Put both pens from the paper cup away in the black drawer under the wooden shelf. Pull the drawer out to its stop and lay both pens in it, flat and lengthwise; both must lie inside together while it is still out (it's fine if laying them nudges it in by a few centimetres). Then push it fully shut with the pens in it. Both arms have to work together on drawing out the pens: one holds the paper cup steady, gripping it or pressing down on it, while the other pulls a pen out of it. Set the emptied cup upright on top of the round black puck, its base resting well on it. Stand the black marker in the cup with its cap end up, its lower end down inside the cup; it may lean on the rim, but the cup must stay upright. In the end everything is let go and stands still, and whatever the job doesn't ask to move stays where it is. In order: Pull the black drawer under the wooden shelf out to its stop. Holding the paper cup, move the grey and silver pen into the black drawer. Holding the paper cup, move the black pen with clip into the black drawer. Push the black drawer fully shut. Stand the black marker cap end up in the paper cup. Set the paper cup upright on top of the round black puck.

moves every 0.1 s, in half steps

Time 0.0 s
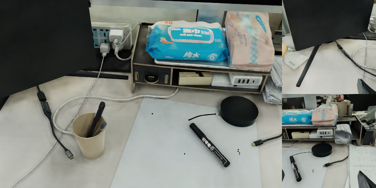C545 R572616320502504600600506498088 L417620332495512599600501505088

R492492505498500500500 L509500505500506500500
R487486511496500500500 L517502508498512500500
R478464520494502503500 L532500515498520502500
R470448527494502503500 L540496520500526502500
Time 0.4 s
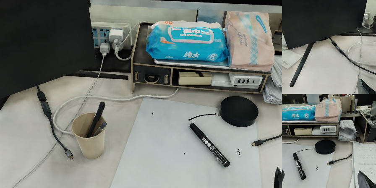C545 R568614322500511599600506500088 L420622334503516599600502497088

R467444533494504505494 L542492520502528502500
R469450535494506505494 L540490520504528502500
R468450541492506505493 L538490519504526502500
R464450546490504505500 L538488519504524502500
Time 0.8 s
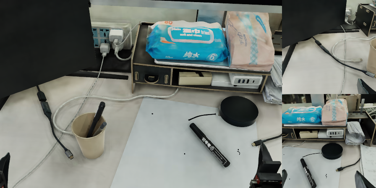C545 R560606330501518598600507498081 L427623338518518597598502481088

R477464530494504505500 L525486512504516500500
R477472532492504505500 L521486512506516499500
R468474543488504503500 L525490514504518502500
R473476535492502505500 L521488510504514502500
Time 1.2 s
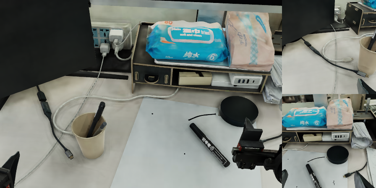C545 R554601337501524597600508497080 L431624340527519594596501472088

R475480534492502503493 L521486510506514501500
R468478547488504503493 L525492512504518500500
R470480543490502503500 L523492510504516500500
R470486543490502503495 L523490510506516499500
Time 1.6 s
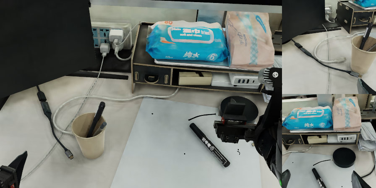C545 R548597345502531595599509495072 L435625342535520591593501464088

R465490552488504501495 L523492512504516502500
R466490547490502501500 L523490512504516502500
R466496547490504501495 L521492512506516499500
R463498554488504501500 L525496510504518500500
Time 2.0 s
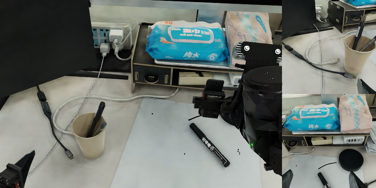C545 R542597354503537593599508494067 L438626344542520588590501457088

R465500552488502501500 L523494510504516500500
R466506549488502501500 L523492510506516499500
R461512554488502501500 L523496510506516499500
R461514550488502501500 L521496508504516502500
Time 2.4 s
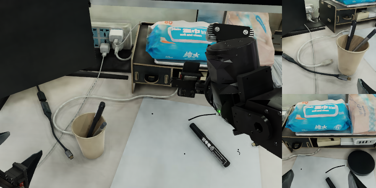C545 R534599366504546589599507492065 L442627346551521584585500448088

R462518548490504499494 L523496510504518502500
R461520550490504499494 L525498510504520500500
R462524548490504499500 L525500508504518500500
R464528546490502499500 L523498508504518500500
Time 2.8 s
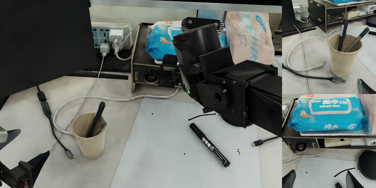C545 R526604376505552585599506491060 L446629347559521578580499440088

R462532546490504499500 L523502508504518500500
R462534544490504497500 L525502506504518500500
R464540540490502497500 L525504506504518500500
R466542539490502497500 L525504508504520500500
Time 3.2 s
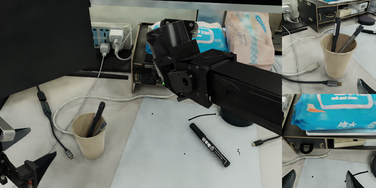C545 R518612385507558581599503490060 L449631349566521572574499432088

R464544540490504497500 L525506506504520498500
R465548533492504497500 L524506504504520498500
R472544527494504497500 L522504502504520500500
R480534522494502497500 L520502500504518500500
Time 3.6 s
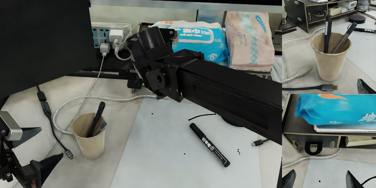C545 R511622391508563577599500489060 L453633350574520564566498425088

R484524518 L516504500504514500500
R485518513498502498500 L514504499504512498500
R493508507 L510498499504508498500
R494506505 L508496499504508500500
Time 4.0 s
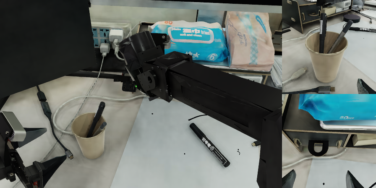C545 R508627393509565576599499489060 L455634351577520561562498422088

R497504508500504500500 L508498499502508500500
R495506509 L510502497500508500500
R495508507498502498500 L510504497500508500500
R495506507 L508504497500508498500
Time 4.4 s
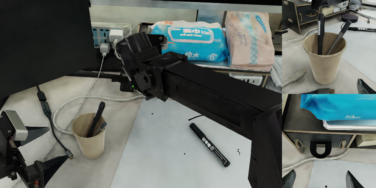C545 R507629395509565575599499489060 L456635351579520558560498420088

R494506505 L508502497500508498500
R496506504498502498500 L508500497502508500500
L506498497
R502496500 L504498496
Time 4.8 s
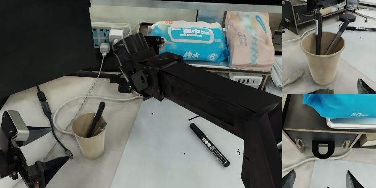C545 R506631396510566574599498489060 L456635351580519557558498419088

R502494500 L504498496
R502494500 L504498496
R502494500 L504498496
R502494500
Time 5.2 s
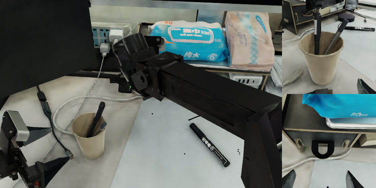C545 R506631395510566574599498488060 L457635351581519556557498418088

R502494500
R502496500
hold
hold
R501502506 L507502505
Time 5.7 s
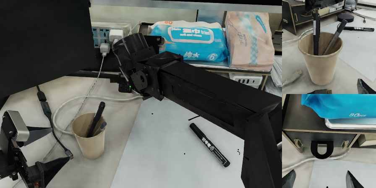C545 R506630396511566574599498488060 L457635351581519555557498418088

R501504510 L513504511
R502514518 L522508520
R502522522 L527508528
R502524524 L529508531
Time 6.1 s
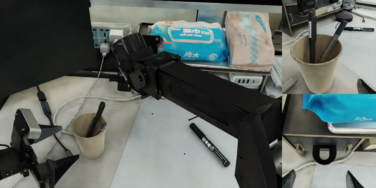C545 R505631398511566575599498487060 L462637353582520554555499417088

R504524526 L529508531
R502522524 L529508529
R500524524 L529508529
R500522524 L527508532
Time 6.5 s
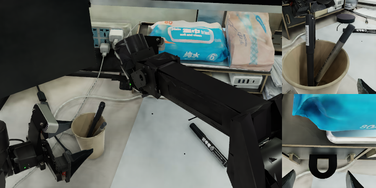C545 R506635403511565575599498487060 L469639359582520554555499417088

R500522524 L527510532
R500520518 L523508526
R499518514 L518506520
R499512508498496500466 L507502513500496498469
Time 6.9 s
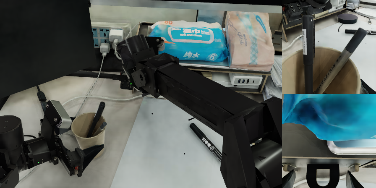C545 R506638406511565575599498487053 L473640362582520554555499417081

R498508502498496500466 L501500508500496498469
R500506502500496500480 L497500506500496500483
R494506503500494502489 L497500506502496500489
R492504501498494502489 L496500504502496500489
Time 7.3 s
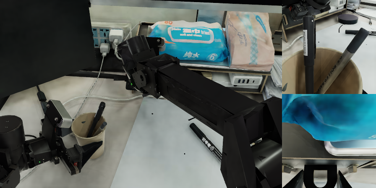C545 R507638407512565575599497486038 L473640363581520555556499417069

R492504501498496502489 L496500504500496500489
R493504489496496502490 L498490502
R492504479492496503490 L500482502
R490506459486496503490 L513476487500504500490
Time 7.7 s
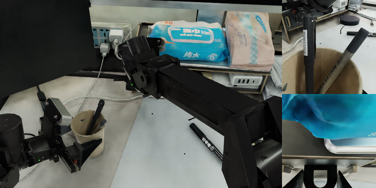C545 R507638405511566574599498487038 L474638363581520555557499418069

R490508441482498504490 L523476472500510500490
R492508432480498502490 L534488457500516500490
R492508432480500502490 L539498450500518500490
R491508430478500502490 L543502446500520500490
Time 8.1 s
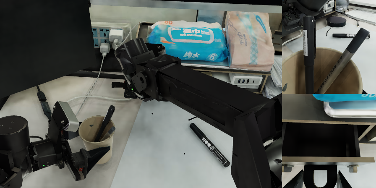C545 R506638396509572568599499488038 L480637355586520548549498413069

R491508430478500500490 L543496446502520500490
R492508432480500500490 L541494446502520498490
R492508434484500500490 L541496448502520498490
R493508452488498497490 L525496468502514500490
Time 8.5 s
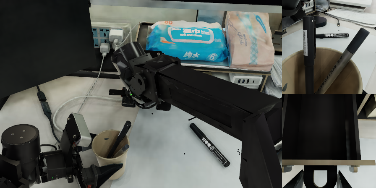C545 R505638387508578562599500487038 L488637346591520537538498408069

R494506460488498497490 L521494472502512500490
R494506460490498497490 L521496470502512500490
R496508458490498497490 L523500468500512500490
R495506464490498497490 L516500476500508500490
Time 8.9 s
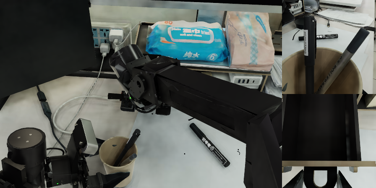C545 R505638383508579560599500487038 L492637341593520532533498406069

R495506466492498497490 L512504483502506500490
R497506466492498497490 L509508487502506500490
R497506466494500497490 L507510491
R495506468494498497490 L507510489
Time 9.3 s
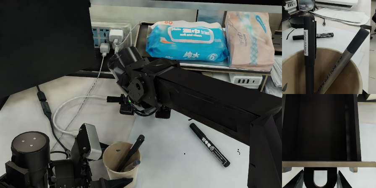C545 R504638380508580559599500487038 L493638339594520529530498405069

R496506474494498497490 L505506491
R496506474494498497490 L502506498
R495506468494498497490 L500510500
R495506472496498496490 L498510500
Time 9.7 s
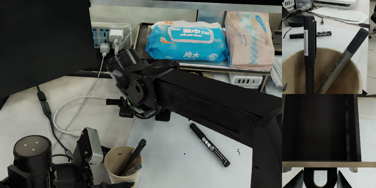C545 R504638378507581558599500487038 L494640338594520529530498404069

R496506478
R497506484
R497506486
R497506486
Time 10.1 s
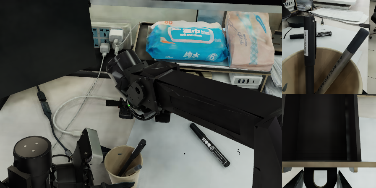C545 R504638377507581558599500487038 L494640338594519529530499404069

R497506486
R497506486
R497504488
R497504490
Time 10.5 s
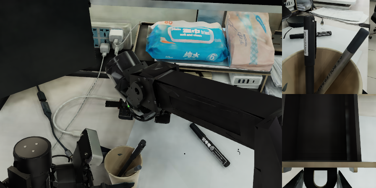C545 R504638376508581558599500487038 L494640338594519529529499404069

R497504492
R499504494
R499504494
R500504496
R500504496
R500504496
R500504496
R500502496
hold
R498502498498500500514
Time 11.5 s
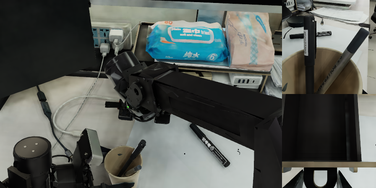C545 R504639375508582557599498488039 L494640338594519529529499404069

R498502498498500500513
R501496506502504504508
R515484529511510505500
R519486528510510503500
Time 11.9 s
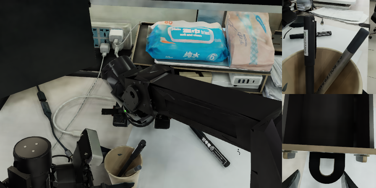C545 R503640374507583555600497491049 L494640338594519529529499404069

R510488517508506501500
R500476498504504502500
R496464482
R506446457495502507500
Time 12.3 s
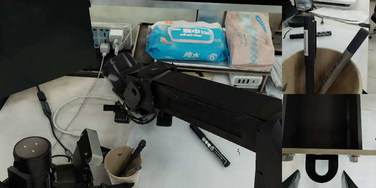C545 R503637372508583556599498489049 L494640338594519529529499404069

R514436440487502513500
R526448431478504520500
R530466431470504525500
R522488454477504516500
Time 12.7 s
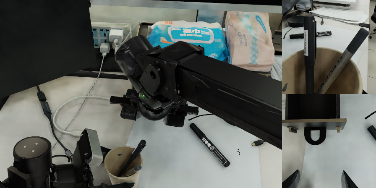C545 R507626362499589546599509486049 L494640338594519529529499404069

R518488456478504518500
R519484446472502523500
R518476438466502527493
R521476442468504527493
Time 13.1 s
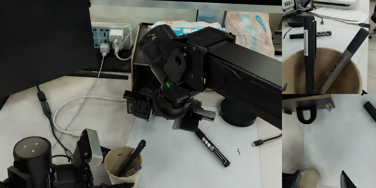C545 R510623354488593534597518482047 L494640338594519529529499404069

R513484443466504527493
R509484445466504527500
R505488449467504529495
R501490452467504529500
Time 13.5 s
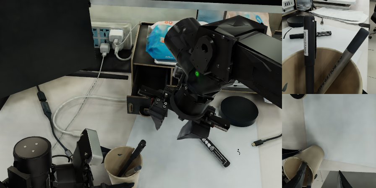C545 R513619344472595514591531473038 L494640338594519529529499404069

R496492454465502529495
R492494457465502529500
R488496461467502529500
R485500465467502529500
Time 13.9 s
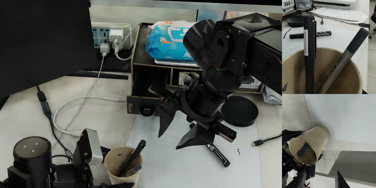C545 R512618338456590497584541464034 L494640338594519529529499404069

R481504468465504529500
R477506472465504529500
R484504479476502520500
R485504485479502516500
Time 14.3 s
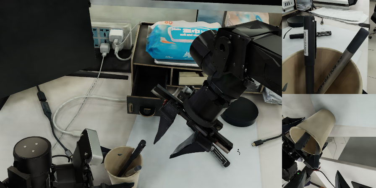C545 R510619335444581485577545455034 L494640338594519529529499404069

R483504488479502516500
R481506488478502518500
R485502487482502518500
R485502487481502516500
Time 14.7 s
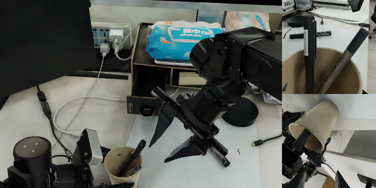C545 R507620333437575478573546450034 L494640338594519529529499404069

R483502492481502516500
R485502493483500514500
R491498493489500511500
R495494494493500507500
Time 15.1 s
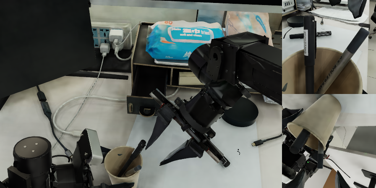C545 R506621333434570474570546446034 L494640338594519529529499404069

R495494494495500507500
R495496494496500504500
R496496496496500504500
R498498496
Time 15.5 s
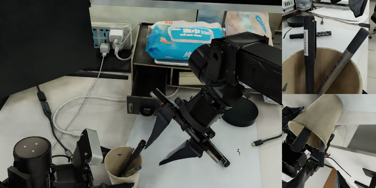C545 R505620333433569473570547446034 L494640338594519529529499404069

hold
hold
hold
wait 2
R492506497498502502500
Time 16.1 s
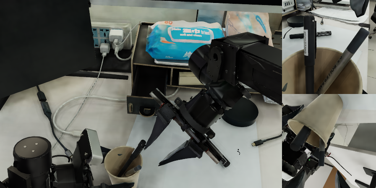C545 R505621332432568473569547445034 L494640338594519529529499404069

R485512495
R475520494500506504500
R465522493501506506500
R465520495503506506500
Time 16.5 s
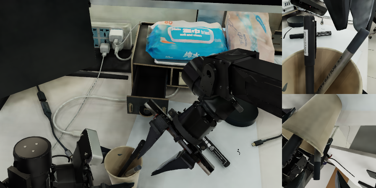C545 R501626330430567473567546442034 L494640338594519529529499404069

R468514497503504506500
R476508498
R482506500
R490502501504500502466
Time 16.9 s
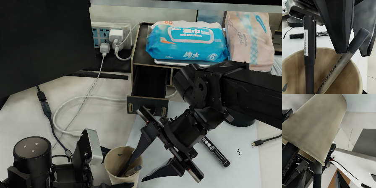C545 R497629329429566474566548441027 L494640338594519529529499404069

R494498503504500500466
R496496502502500500481
R500500502502502498493
R500500502502502498493
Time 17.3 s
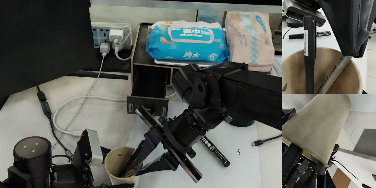C545 R497628329428565474565549441009 L494640338594519528529499404069

R500500502502500498493
R506484497
R509472491
R512450483
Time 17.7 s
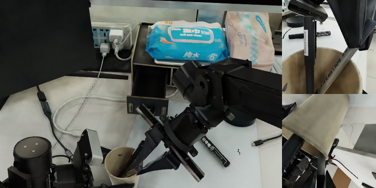C545 R498625328429566474565548441009 L494640338594519528529499404069

R516434480
R513418485
R509410487
R504412500504500498493
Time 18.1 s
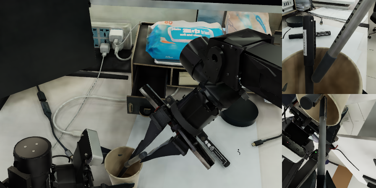C545 R499612326429566475566548442009 L494640338594519528529499404069

R501416508507500493493
R499440528517500486493
R496466543522502480493
R495484553528502475493
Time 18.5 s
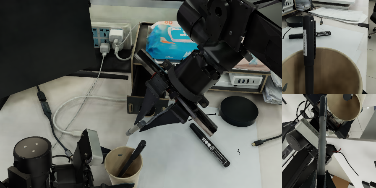C545 R498597332435574485570551449009 L494640338594519528529499404069

R495488559530502475493
R498498564532504473493
R502506568532504473493
R505516572534504473493
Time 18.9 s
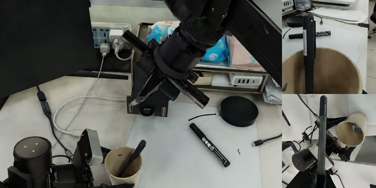C545 R498596344448585502577548458009 L494640338594519528529499404069

R507524574534504475493
R507532576536502475493
R506536580536502477493
R501524558527502485493
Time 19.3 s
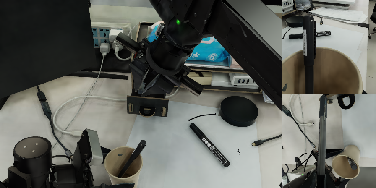C545 R499602356462590520584543466009 L494640338594519528529499404069

R503526550523502488493
R505528548521502488493
R505524548521502488493
R502518542519502492493
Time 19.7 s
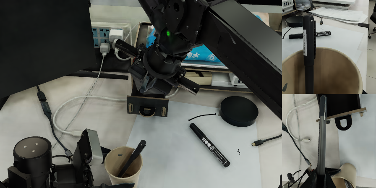C545 R500608363469590530586540469009 L494640338594519528529499404069

R501516532516500495493
R501512528514500495493
R500504526514500495493
R500504524512502497493
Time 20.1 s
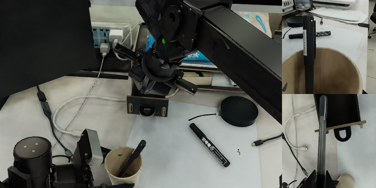C545 R501611367472590535588538471009 L494640338594519528529499404069

R500508520510502497493
R500508520510500497493
R500504520510500497493
R502502520510500497493
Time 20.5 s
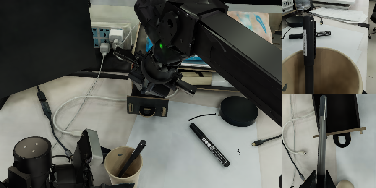C545 R501613368474589537588538472009 L494640338594519528529499404069

R501500514508500497493
R501500510
R499498510
R499496508
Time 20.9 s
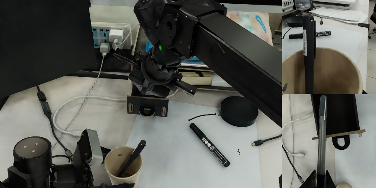C545 R501614369475589538589537472009 L494640338594519528529499404069

R499494508
R499494508
R499496508
R498498504
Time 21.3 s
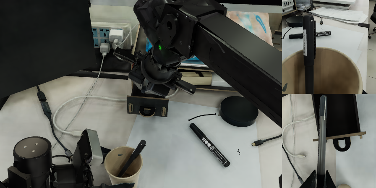C545 R501613370475588540589537473009 L494640338594519528529499404069

R498498504
hold
hold
hold
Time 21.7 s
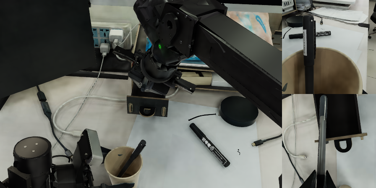C545 R501613370475588540589538473009 L494640338594519528529499404069

hold
hold
hold
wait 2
R501512510
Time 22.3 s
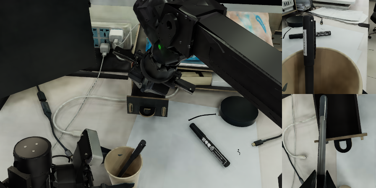C545 R501613371475588540589537473009 L494640338594519528529499404069

R500522522
R498538538
R499548550
R499548552
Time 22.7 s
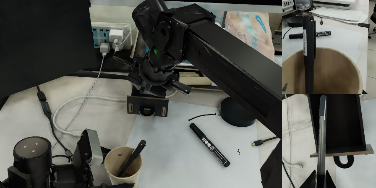C545 R500620376476589540589536473009 L494640338594519528529499404069

R498540544
R496520526
R498516520
R500516522
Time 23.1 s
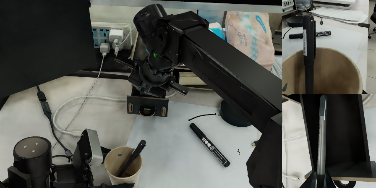C545 R500627383476588540589536473009 L494640338594519528529499404069

R500514518
R503514514
R501510514
R499510514
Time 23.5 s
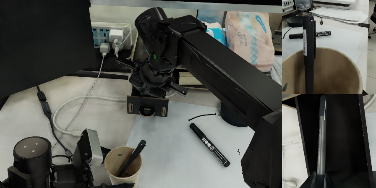C545 R501630386476588540589536473009 L494640338594519528529499404069

R499510512
R501506508
R499504508
R499506510
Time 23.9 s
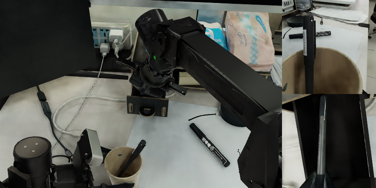C545 R501632388476588540589537473009 L494640338594519528529499404069

R501510510
R503506506498500502516
R500500502500500502516
R500498498500500502511
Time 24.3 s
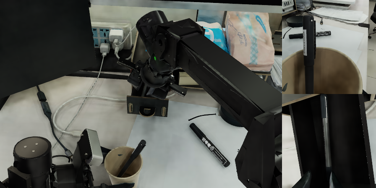C545 R501633389476588540589537473022 L494640338594519528529499404069

hold
R502496498
R502496496
R500496496
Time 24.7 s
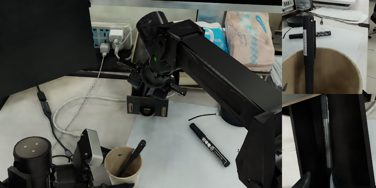C545 R501633389476588540589537473023 L494640338594519528529499404069

R500496496
hold
hold
hold
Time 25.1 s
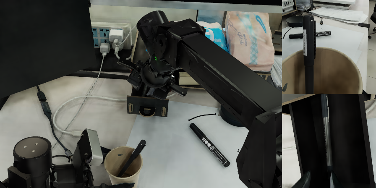C545 R501633389475588540589537473023 L494640338594519528529499404069

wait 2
R499482494
R499468490
R506446473495504507500
R508434461489508511500
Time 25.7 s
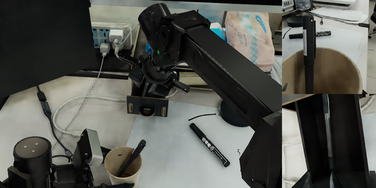C545 R502628386475589539588537472023 L494640338594519528529499404069

R516446452482514518500
R523466450474518523500
R528480451470518525500
R526484453470520525500
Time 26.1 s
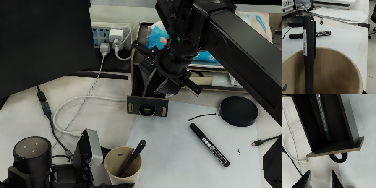C545 R506619376465590527578544456023 L494640338594519528529499404069

R520484454470518527500
R516484456470518527500
R512488457470518527505
R512490457470518525505
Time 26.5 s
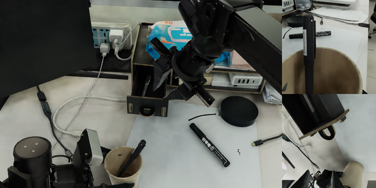C545 R510615367453587516564546439026 L494640338594519528529499404069

R508490459470518525500
R508492461470518527500
R507496463470518527500
R505496467470518527500
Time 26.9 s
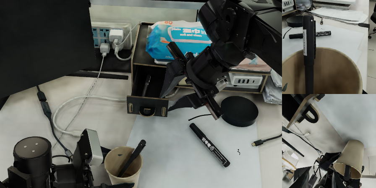C545 R512614359441581506549541423027 L494640338594519528529499404069

R501498470470518527500
R499498470470516527500
R497502472470516527505
R496502474470516527505
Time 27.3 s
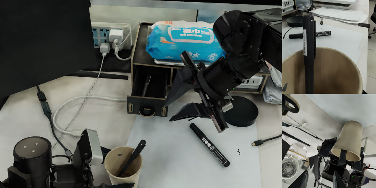C545 R513614354431572499536533413029 L494640338594519528529499404069

R494504476468516527500
R492506477468516527500
R492510477468516527500
R490510479468516527500
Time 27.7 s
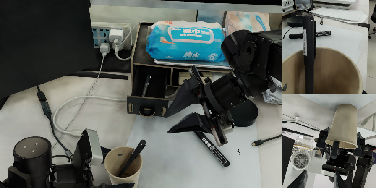C545 R512616348419559494520517403031 L494640338594519528529499404069

R488512483468516527500
R487514485468516527500
R485514487470516525500
R485512491474514523500
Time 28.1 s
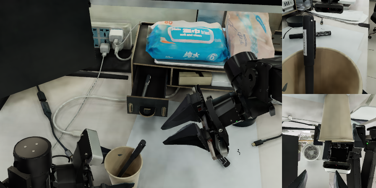C545 R510620344411545493508500400031 L494640338594519528529499404069

R487508495480510520500
R489506495483508516500
R489506495485506513500
R490506497485506513500
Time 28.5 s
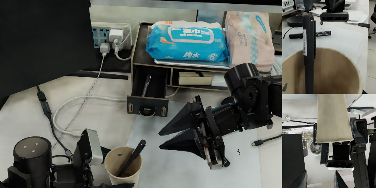C545 R509622343408538494502490401031 L494640338594519528529499404069

R492506497489504513500
R492504497489504511500
R492504497489504511500
R494502497493502509500
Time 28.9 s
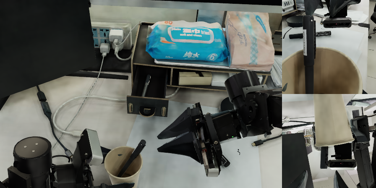C545 R508624343406533496499485401031 L494640338594519528529499404069

R494498499497500506500
R496496498
R498498498
R498498496
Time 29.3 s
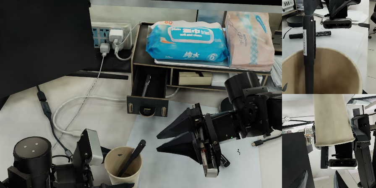C545 R508623343405532496499484401031 L494640338594519528529499404069

R498498496
hold
hold
hold
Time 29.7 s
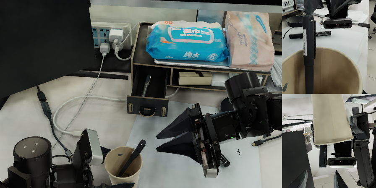C545 R508623343405530495499483401031 L494640338594519528529499404069

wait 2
R492504501
R482504500
R470508499
R462510502500504498500
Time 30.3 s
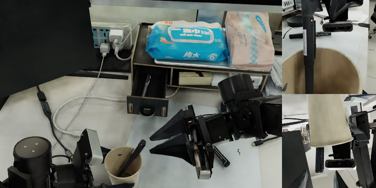C545 R503624342405529494501483402031 L494640338594519528529499404069

R462512504502506496500
R467512507502506496500
R475510508
R481510510
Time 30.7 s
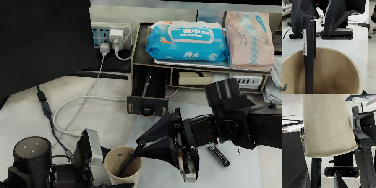C545 R498625341405530495500483401031 L494640338594519528529499404069

R491510509502504496469
R499506508502504496469
R501504508502502498484
R501506506502502498491
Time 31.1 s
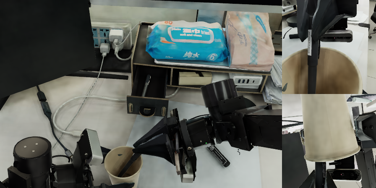C545 R496625341405530495500483401010 L494640338594519529529499404069

R501504506502502498491
R503504506502502498491
R507490507
R511478509
R519454508
R525432508
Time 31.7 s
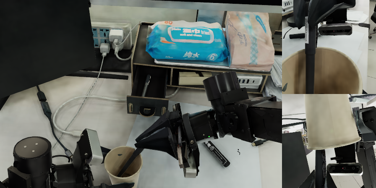C545 R498621343405532496498482402010 L494640338594519529529499404069

R520414504
R514408497
R505410493502496500491
R501414492506494495491
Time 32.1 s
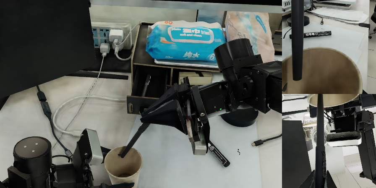C545 R500605345406533497498485401010 L494640338594519529529499404069

R497440492513492489491
R495464492521490484491
R493478495526486479491
R494486499530484477491
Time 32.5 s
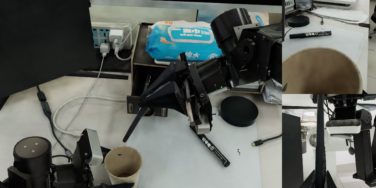C545 R499596345410542496504499400010 L494640338594519529529499404069

R496490500530484475491
R496492500530484475492
R496494502530484475491
R496496504530482475491
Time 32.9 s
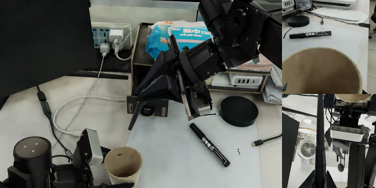C545 R498594346417555496514515402010 L494640338594519529529499404069

R499500508532482473491
R501502508530482473491
R503504510530482475491
R503506512530482475491
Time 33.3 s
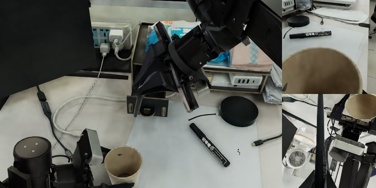C545 R497594349428569500530532410010 L494640338594519529529499404069

R503508514530482473491
R503510516530482473491
R506514518530482473492
R506514520530482473492
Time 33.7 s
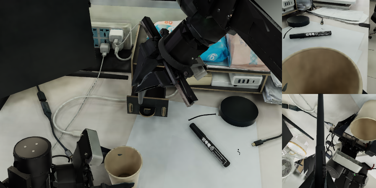C545 R497596352440579507546541421010 L494640338594519529529499404069

R506516522530482473492
R508518523530482475492
R508522525532480473492
R509522529532480473492
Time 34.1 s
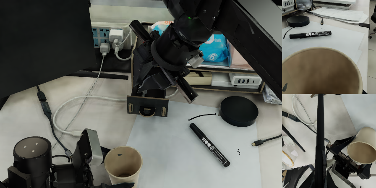C545 R498600356452586515561545435010 L494640338594519529529499404069

R507522533532480475492
R507524535532480475492
R510528539532480473491
R508530537530482473492
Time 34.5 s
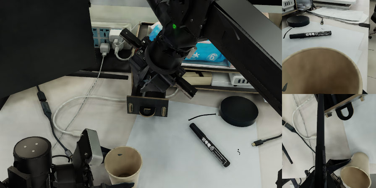C545 R499606362464589526576545452010 L494640338594519529529499404069

R507518528520488482492
R506514524519490486492
R506514522517490486492
R506510522517490486492
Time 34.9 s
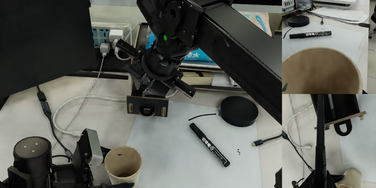C545 R500610366470590532583541462010 L494640338594519529529499404069

R504504520517492490492
R505504514513494493492
R505498514511494493492
R503492514514494495492
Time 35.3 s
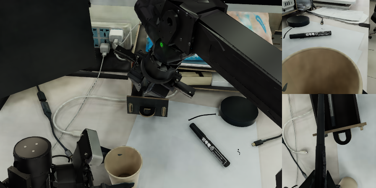C545 R500613368473590535586539468010 L494640338594519529529499404069

R503496516513494493492
R503498514513494493492
R503494510510496495492
R503492506506498497492
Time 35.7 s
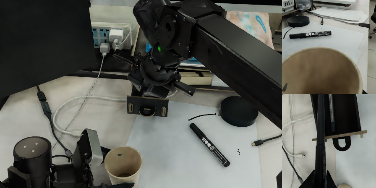C545 R501615370475589538588537472010 L494640338594519529529499404069

R502488504
R502488504
R502488504
R502488504
R502490502
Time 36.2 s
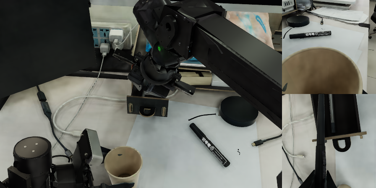C545 R501614370475589539589537472010 L494640338594519529529499404069

R500490502
R500494502
hold
hold
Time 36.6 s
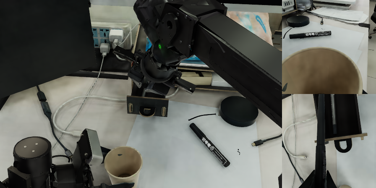C545 R501613371475588540589538473010 L494640338594519529529499404069

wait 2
R505514510
R510524521
R514542537
R521556548
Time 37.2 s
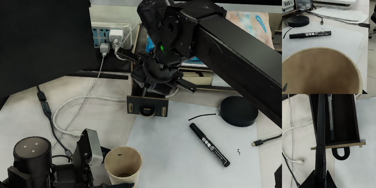C545 R503617375476588540589537473010 L494640338594519529529499404069

R519556548
R510548543498498502492
R503528528
R500522522
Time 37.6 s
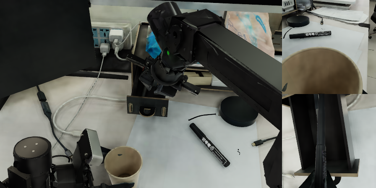C545 R506625382476589539589536472010 L494640338594519529529499404069

R498520522
R496520518
R499520514
R499516514
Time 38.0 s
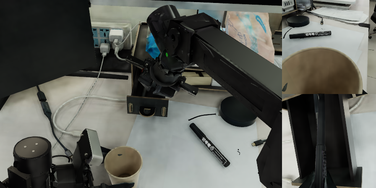C545 R506628384476589539589537473010 L494640338594519529529499404069

R500516516
R499516514
R499512508
R497510508
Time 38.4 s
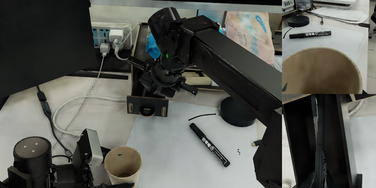C545 R506630386476589540589537473010 L494640338594519529529499404069

R497512512
R499514512
R501510508498500502515
R498506504498500502515
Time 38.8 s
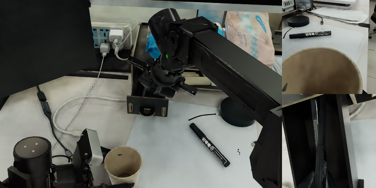C545 R506631388475588540589537473017 L494640338594519529529499404069

R498504502498500502511
R500506498
R500508498
R500508498
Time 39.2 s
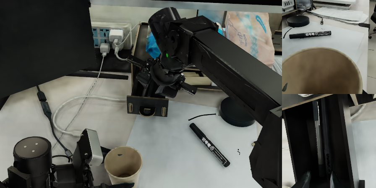C545 R506631388475588540589538473023 L494640338594519529529499404069

R500508498
R500506498
R500504498
hold
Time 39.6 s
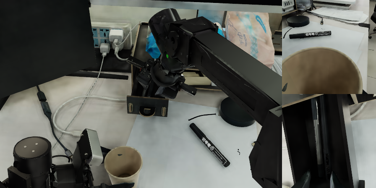C545 R506632388474588539589538473023 L494640338594519529529499404069

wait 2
R500488498507496493500
R499474494513494489500
R499454486522490480500
R492440477530486475500
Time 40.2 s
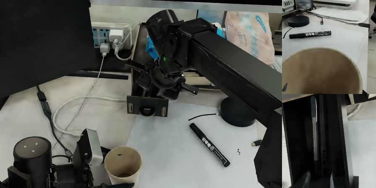C545 R507631386479589542592532477023 L494640338594519529529499404069

R489452471532486475491
R491468469530488477491
R493482467528490479488
R493484465528488479493
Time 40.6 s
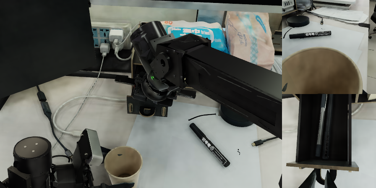C545 R505627377489583554598519491008 L494640338594519529529499404069

R489494471532488477490
R490504481534488475494
R492520501534488475500
R494524519532488477500
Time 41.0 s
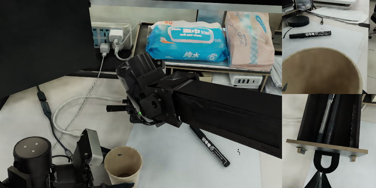C545 R503632372495574567600504503000 L494640338594519529529499404069

R498506538525492486500
R503494550515498493500
R508490562508500497500
R509488570506502499500
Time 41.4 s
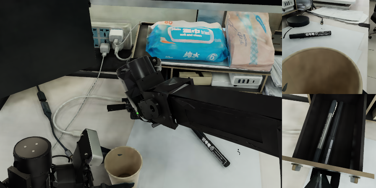C545 R503634381496570572600499506000 L494640338594519529529499404069

R509490573
R509488573
R509490570
R508490564
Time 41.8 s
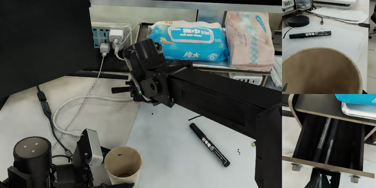C545 R504634394497569572600499506000 L494640338594519529529499404069

R506490542
R505490536
R505490536
R505490536
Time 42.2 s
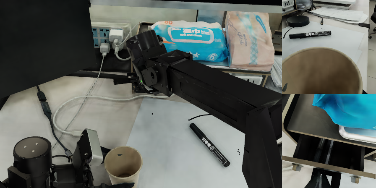C545 R505634401496570572600499506000 L494640338594519529529499404069

R507490531
R506492526
R506492524
R506492522
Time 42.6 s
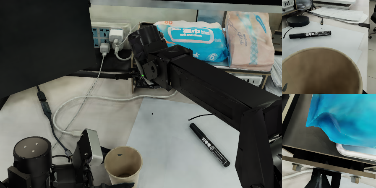C545 R505634405496570572600499506000 L494640338594519529529499404069

R503492516
R505492516
R506490518
R504490518
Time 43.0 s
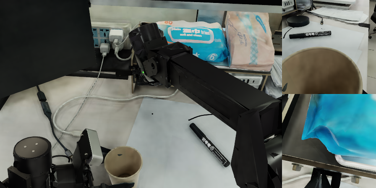C545 R506634407496570572600499506000 L494640338594519529529499404069

R503490512
R505492508
R505492506
R503492506
R503490506
R503490506
R503492506
R503492506
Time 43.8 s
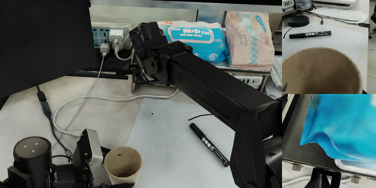C545 R506634407496570572600499506000 L494640338594519529529499404069

R502492504
R502494504
R502496504
R502496502
R502496502
R502496502
R502496502
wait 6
R501494492
R502488480
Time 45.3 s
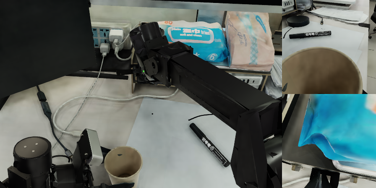C545 R507633408498568573600498505000 L494640338594519529529499404069

R514484455494496497514
R516486432484488496508
R505496445484488498500
R513510445475484494505
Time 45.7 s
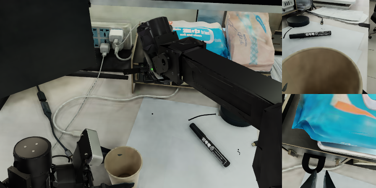C545 R511627401499570572600495506009 L494640338594519529529499404069

R526524431467480489507
R520522438469482491500
R522518438469482491509
R527526429463478491509
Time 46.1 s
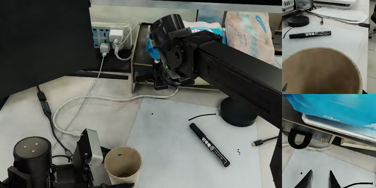C545 R519628392499579561598490515019 L494640338594519529529499404069

R532532419457476490514
R537532420455476490510
R535536424455476492513 L502492500
R531540425455474494509 L500486500
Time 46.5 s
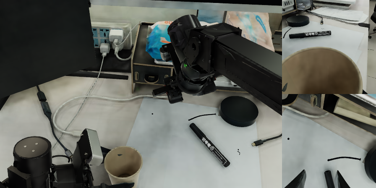C545 R528632382500590543595487528036 L494640338594520528529498404069

R528538431455474496508 L500476502
R522536438458476498500 L500468502
R509532451466484501500 L502474504
R504538453466486501500 L502480504
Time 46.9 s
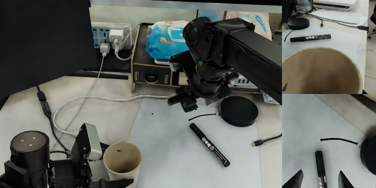C545 R534635377500596528591489539042 L494636338594520528529498404069

R502536458468486503500 L500480504
R502536458470486503500 L500476504
R502530460472488505500 L500480504
R497524464476490504500 L502484502
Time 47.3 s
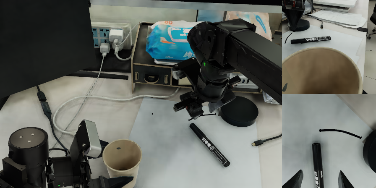C545 R537639375500598518589492545042 L494634338594520528529498404069

R493522467476492506500 L502484504
R493524467476492506500 L502482504
R495526464476492504500 L500482504
R495526464476492504500 L500484504
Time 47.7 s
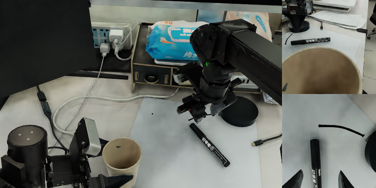C545 R539641374500599512587494548042 L494633338594520528529498404069

R491520469478494506500 L502486504
R489514469482496506500 L502488504
R487512471484498505500 L503490506
R485510471486498505500 L503490506
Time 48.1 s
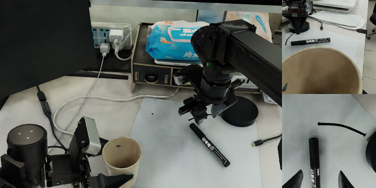C545 R539642373500599510587495549042 L494632338594520528529498404069

R485510471486498505500 L500490504
R485510471486498505500 L500492504
R490510477488498505500 L500494504
R493508485492498503500 L500496504
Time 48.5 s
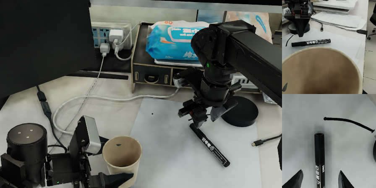C545 R538643371498600506587499550042 L494631338594520528529498404069

R495506492 L500496502
R498502496
hold
hold
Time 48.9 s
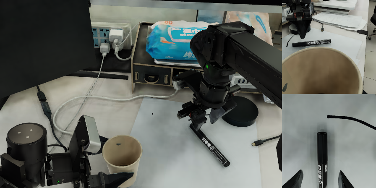C545 R538643370498600504587500550042 L494631338594520529530498405069

hold
R498506504
R497514506
R493524511
R489530515
R490534519
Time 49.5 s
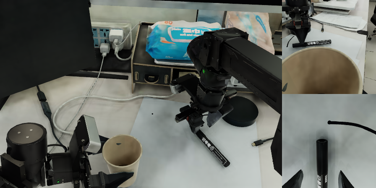C545 R537648371498600503586500551042 L494631338594520529530499404069

R490534519
R492526517
R491518515
R495508511502500502460
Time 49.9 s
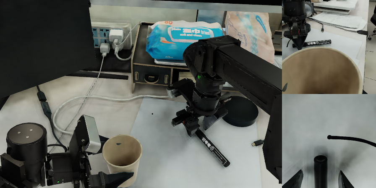C545 R536653373498600503586500551034 L494631338594520529530499404069

R497502506502500502460
R498498504502500500474
R498498504502502500486
R500498504502502500486
R500498504502500500486
R504482498
R507464491
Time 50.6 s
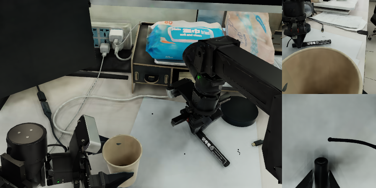C545 R535654374497600503586501551016 L494631338594520529530499404069

R515440485504500502490
R520422482506498503490
R519434484507498505490
R526440496513496513490
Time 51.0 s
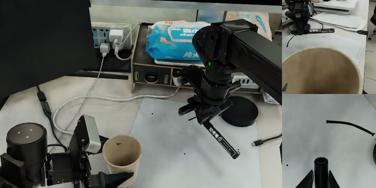C545 R538642371495600508586500551016 L494631338594520529530499404069

R531440505522492518490
R523452512521492514490
R522452518526490516490 L519500514
R522452516526488522490 L539500526500496500490
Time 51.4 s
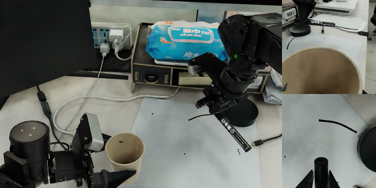C545 R543633372484597520583503555016 L496630340594519529530500404069

R522444518528488523490 L552502537498494500490
R526444522530490521490 L558504541498492500490
R520454516526490518490 L554504541498490500490
R515456515524490518490 L554506541496490500490
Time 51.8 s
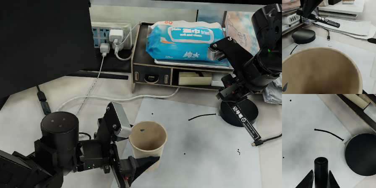C545 R549624375470589534580504560016 L507630347593518533534500406069

R516452517526490520490 L556506545496490502490
R520452516524490518490 L556508541496492502490
R520452516526490518490 L556510539496492502490
R517452514526490518490 L556512541494492503490
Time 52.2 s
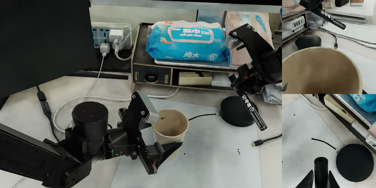C545 R553617378459580544577504564016 L519630356591518538538500408069

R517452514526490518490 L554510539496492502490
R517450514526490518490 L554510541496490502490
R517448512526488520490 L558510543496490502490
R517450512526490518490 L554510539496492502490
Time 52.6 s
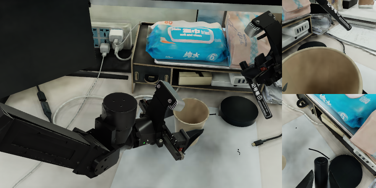C545 R558609381449568552574503567016 L530630364589518542543500410067

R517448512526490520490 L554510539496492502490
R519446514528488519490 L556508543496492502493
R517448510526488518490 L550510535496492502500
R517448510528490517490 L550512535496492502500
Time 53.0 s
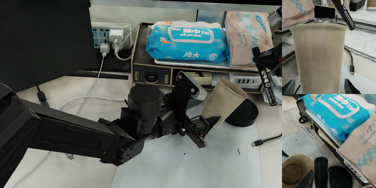C545 R562602383440554559570502571016 L541630371587518546547500412058

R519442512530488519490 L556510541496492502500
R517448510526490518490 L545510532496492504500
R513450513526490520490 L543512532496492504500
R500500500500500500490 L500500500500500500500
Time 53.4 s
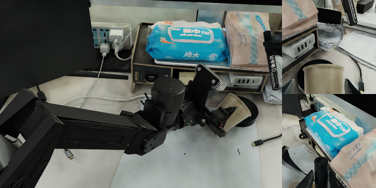C545 R566594386433540563568498574016 L550631377585519550551500414058

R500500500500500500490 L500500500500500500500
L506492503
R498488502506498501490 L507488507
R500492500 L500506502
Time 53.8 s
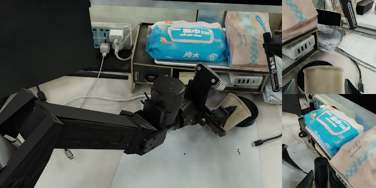C545 R566595386434541563568498573016 L550629377585518550550501414058

R500494500 L500508502
R500494500 L500508500
R500494500 L500506500
R498496500
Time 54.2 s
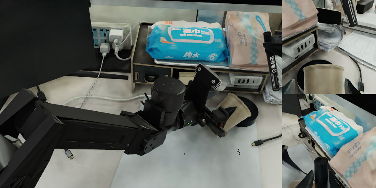C545 R566595386433540563568498573016 L550630377585518550551500414058

hold
hold
hold
hold
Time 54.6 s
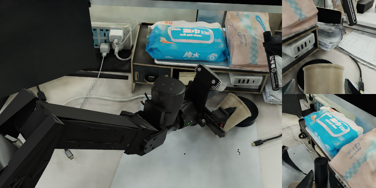C545 R566594386433540563568498574016 L550630377585519550551500414058

L500504500497500506515
L500510500493500513515
L500516498488500521523
L500518498484500526516
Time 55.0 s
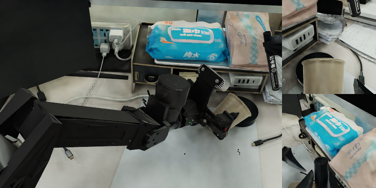C545 R566594386433540563568498574016 L550633377582529548551500414083

L498516498483500528508
L498516496485500528500
L498520496485500530500
L497528494483502530500
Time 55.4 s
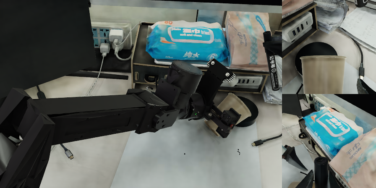C545 R566594386433540563568498574016 L551634378576547545551500414087

L495536494481502530500
L496538496481500530500
L500538498484500526500
L504536498488502521500
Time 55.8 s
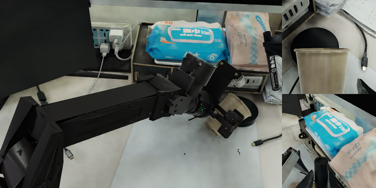C545 R566594386433540563568498574016 L551639378568562539551499414087

L510538501493502515500
L513538507495500509500
L513530507
L511522505
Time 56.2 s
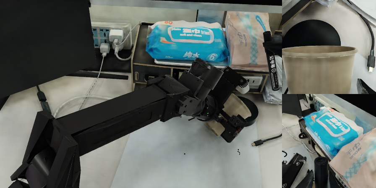C545 R566594386433540563568498574016 L554646379565567537550499414087

L506510503500500500466
L502502500500500500466
L500498500500500500480
L500500500500500500488
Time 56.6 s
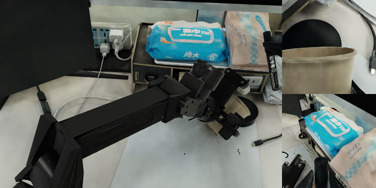C545 R566594386433540563568498574016 L555647380565567537550499414066

L500500500500500500488
L500500500500500500488
L500490498
L498480496
L496464496
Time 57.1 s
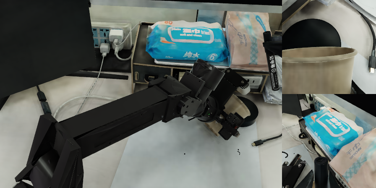C545 R566594386433540563568498574016 L554647379564567537550499414066

L494448497
L496448498503500494490
L496462498507500491490
L498474500509500487490
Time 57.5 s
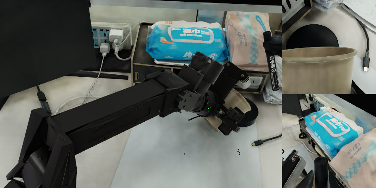C545 R566594386433540563568498574016 L553641378565566537550500414066

L502476502510500483490
L502472504512498479490
L505468506514498477490
L505468506514500477490
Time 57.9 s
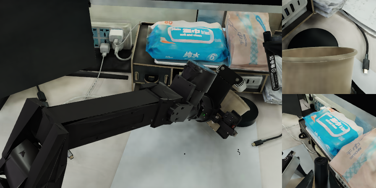C545 R566594386433540563568498574016 L553641378570557542551500414066

L503470506514500477490
L502474504512500479490
L502474504510500481490
L502474502512500477490
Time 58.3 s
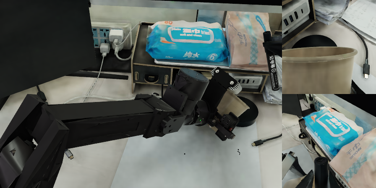C545 R566594386433540563568498574016 L553640378575547546552500415066

L500472504515500472490
L500472504514500477490
L500472504512500481490
L502472502512500481490
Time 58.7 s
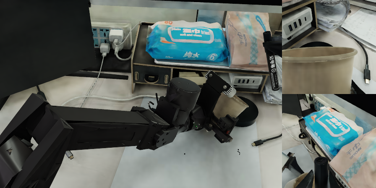C545 R566594386433540563568498574016 L553640378579535549553500415066

L500474502512500479490
L500478502512500477490
L500480500514500477490
L498486500514500477490
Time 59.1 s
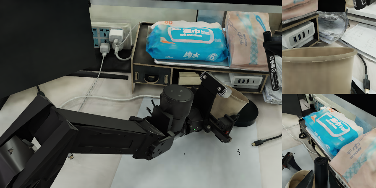C545 R566594386433540563568498574016 L553637379583521552554500416066

L498494500512500479490
L498494500512500479490
L496490500514500477490
L496490500512500481490
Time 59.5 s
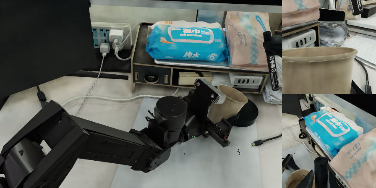C545 R566594386433540563568498574016 L553637379584507554554500416066

L496492500509500485490
L498492498505500489490
L498494498
hold
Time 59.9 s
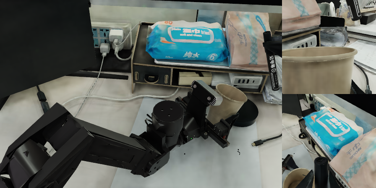C545 R566594386433540563568498574016 L552636379584501555555500416066

hold
hold
hold
L500506500
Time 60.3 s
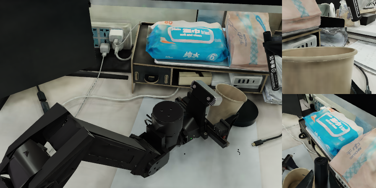C545 R566594386433540563568498574016 L552636379584500555555500416066

L500510500
L500516500
L500518500500500502490
L500520500
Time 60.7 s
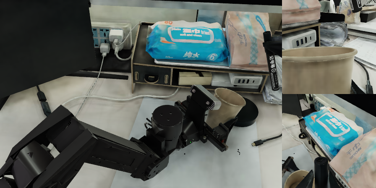C545 R566594386433540563568498574016 L552640378584501555555499416066

L500520500
L500514502
L500510502
L500504502500500500517
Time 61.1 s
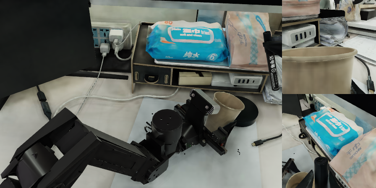C545 R566594386433540563568498574016 L552642378584501555555499416068

L500502502500500500517
L500504502498500502512
hold
hold
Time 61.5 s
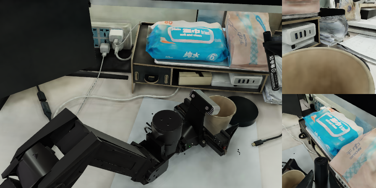C545 R566594386433540563568498574016 L552643378584501555555499416082

hold
hold
L494496499496500504500
L489496495493500511500
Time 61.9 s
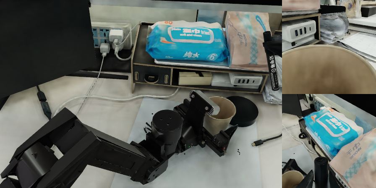C545 R566594386433540563568498574016 L551644378584505555555499416082

L487492493491500513500
L487486491493502513500
L487492491493502515500
L489496493493500513500
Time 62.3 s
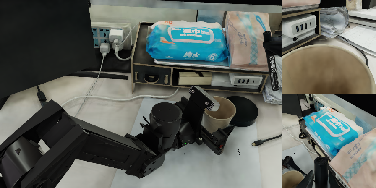C545 R566594386433540563568498574016 L549643377583515554554499416082

L491496493493500513500
L489496491493500513500
L491494495497500508500
L496494498
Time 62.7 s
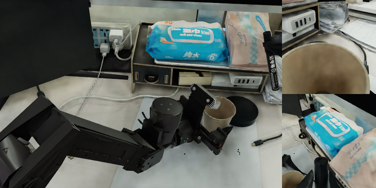C545 R566594386433540563568498574016 L548642376582521553554499416082

hold
hold
L498496498
L498496500
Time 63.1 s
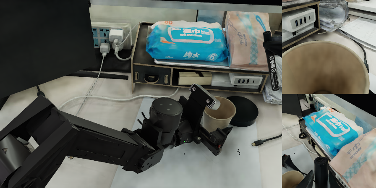C545 R566594386433540563568498574016 L548643376582522553554499416082

L500496500
hold
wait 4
L500498500500500500472
L500498500500500500472
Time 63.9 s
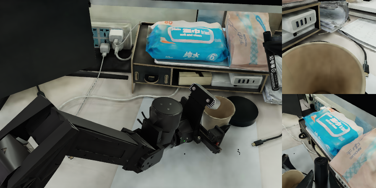C545 R566594386433540563568498574016 L548642376582522553554499416068

L500500500500500500485
L500502500500500500487
L500502500500500500487
L500500500500500500488
L500492500
L500482500
L500468500
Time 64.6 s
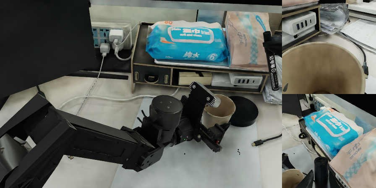C545 R566594386433540563568498574016 L547640376582522553554499416067

L500458500
L509460507
L517464512
R496494502502498504490 L532480521
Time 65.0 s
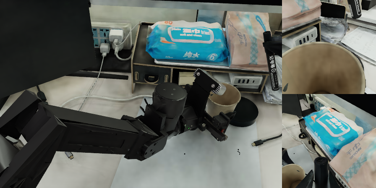C545 R566594386433540563568498574016 L550631378582520553554500416067

R492490505507496505490 L541498528
R485482509513494509490 L545518532
R481480514515492511490 L543528532494500505490
R483480514515492511490 L541520530
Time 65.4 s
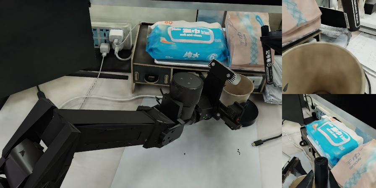C545 R564592387430533563566496575016 L558631383582520553554500416067

R485486511515492511490 L537514527
R491498509509496507490 L524514516
R493502509507496505490 L517522512
R495504507507496505490 L517522514
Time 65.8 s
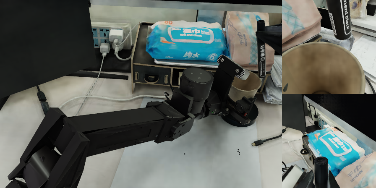C545 R561589389426524562563493578016 L564632388582520553554500416067

R495506507505496506490 L517522512
R495506507504498504490 L513524511
R494504505504498504490 L509522509
R494506505505498506490 L509520507
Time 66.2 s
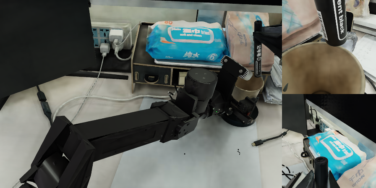C545 R560590389424519562561492578016 L566634390582521553554500416067

R494506505504498504490 L507518507
R497506506504498504490 L504520504
R497506506504498504490 L502522504
R498506504 L502518502
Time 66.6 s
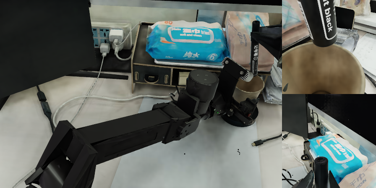C545 R559590390422516561560491579016 L567636390582521553554500416067

R500506504 L500512502
R502504504 L500508500
R502506504 L500508502
R502506504 L500508502
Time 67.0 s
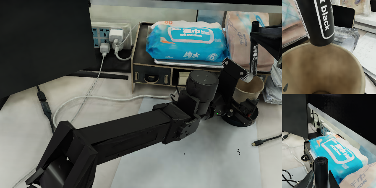C545 R559591390422515561560491579016 L567636390582521553554500416067

R502504502 L500508500
L500508500
L500506500
L500506500
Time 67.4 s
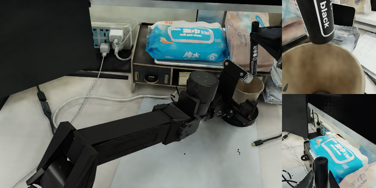C545 R559591390422515561560491579016 L567637390582522553554500416067

hold
hold
hold
R502514502500500498490
R502526502501500494490
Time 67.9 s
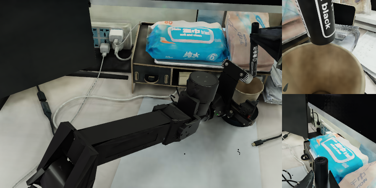C545 R559592390422516561560491579016 L567637390582522553554499416067

R502548502501500492490
R502562502501502490490
R500570502501502494490
R498570502
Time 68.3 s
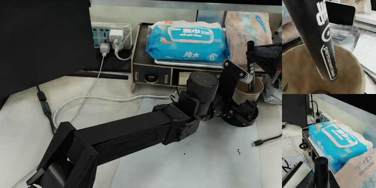C545 R560604390423519561560490579016 L567637390582522553554499416067

R498564502
R498556502
R498544502
R498538500 L498502500
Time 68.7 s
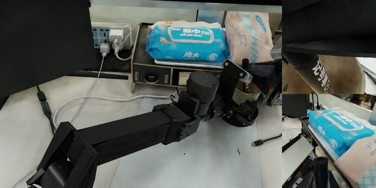C545 R560615390423519561560489579016 L567637390582522553554499416067

R498528500 L500500500
R498522502 L500500500
R498510502502500498522
R498504500502498498522
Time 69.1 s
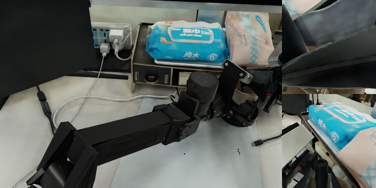C545 R560619390423519561560489579020 L567637390582522553554499416067

R496500500502498498516
hold
hold
hold
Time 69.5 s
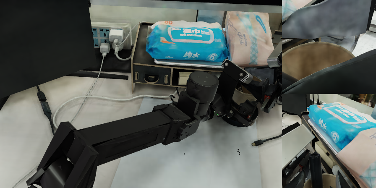C545 R559619390423519561560488579036 L567637390582522553554499416067

hold
R506498495
R511496491
R522494482
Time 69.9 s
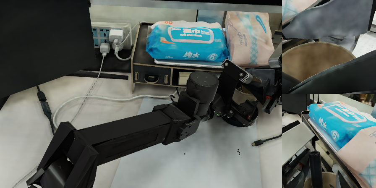C545 R561620389423520561560488579036 L567637390582522553554499416067

R528490475
R530484473 L498500500500500500508
R527484471
R527482471 L496500498500500500514
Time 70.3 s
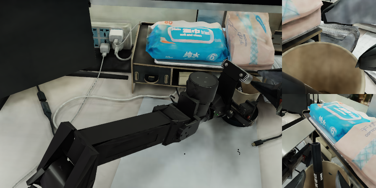C545 R566618385424519561560488579036 L567638390582522553554499416070

R529478469 L492500497500500502514
R529474469500498500509 L485492491500500500509
R529472469500498500509 L479474486
R527472471500498502509 L472464483506500495500
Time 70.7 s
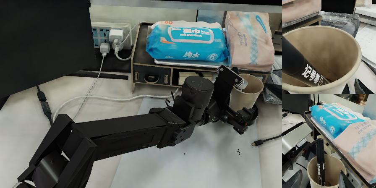C545 R573614380424520561560488579045 L563640388581525553555499416081

R527468471502498502505 L468466481506500495500
R522472476502498500505 L464466477
R516478480 L462464476
R507486487 L479466486504502496500
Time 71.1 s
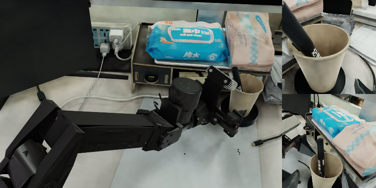C545 R577610377424520562560488579050 L556636384581524553555499416081

R501490492 L483466488504502496505
R498492496 L478472484502502498505
R498490496 L478470484
R498490496 L483466488
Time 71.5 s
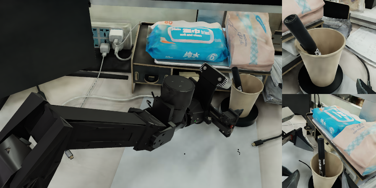C545 R577610376423520561560488579050 L552633381582523553555499416086

R498492498 L487474491
L489482493
L489482493
L489480491
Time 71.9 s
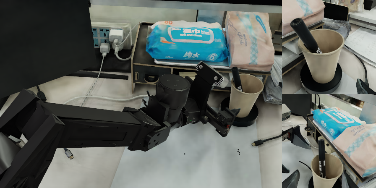C545 R577609376423519561560487579050 L550631380582523553555499416086

L489478491
L491478491
L493484495
L498488498
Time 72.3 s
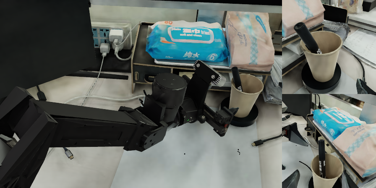C545 R577609376423519561560487579050 L548629378582523553555499416086

L500490500
L500490498
L500490498
L500490498
L500492500
L500494500
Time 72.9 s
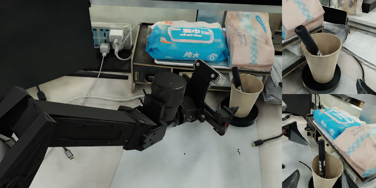C545 R577609376423519561560487579050 L548628378582522553554499416086

hold
hold
hold
hold
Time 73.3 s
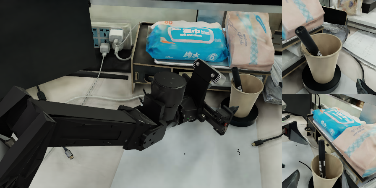C545 R577609376423519561560487579050 L548628378582522553554499416086

hold
hold
hold
hold
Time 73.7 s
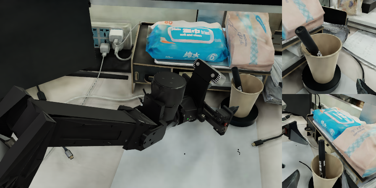C545 R577609376423519561560487579050 L548628378582522553554499416086

hold
hold
hold
hold
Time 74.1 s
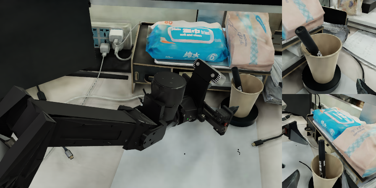C545 R577609376423519561560487579050 L548628378582522553554499416086

hold
hold
hold
hold
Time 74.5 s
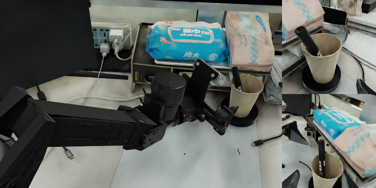C545 R577609376423519561560487579050 L548628378582522553554499416086

done
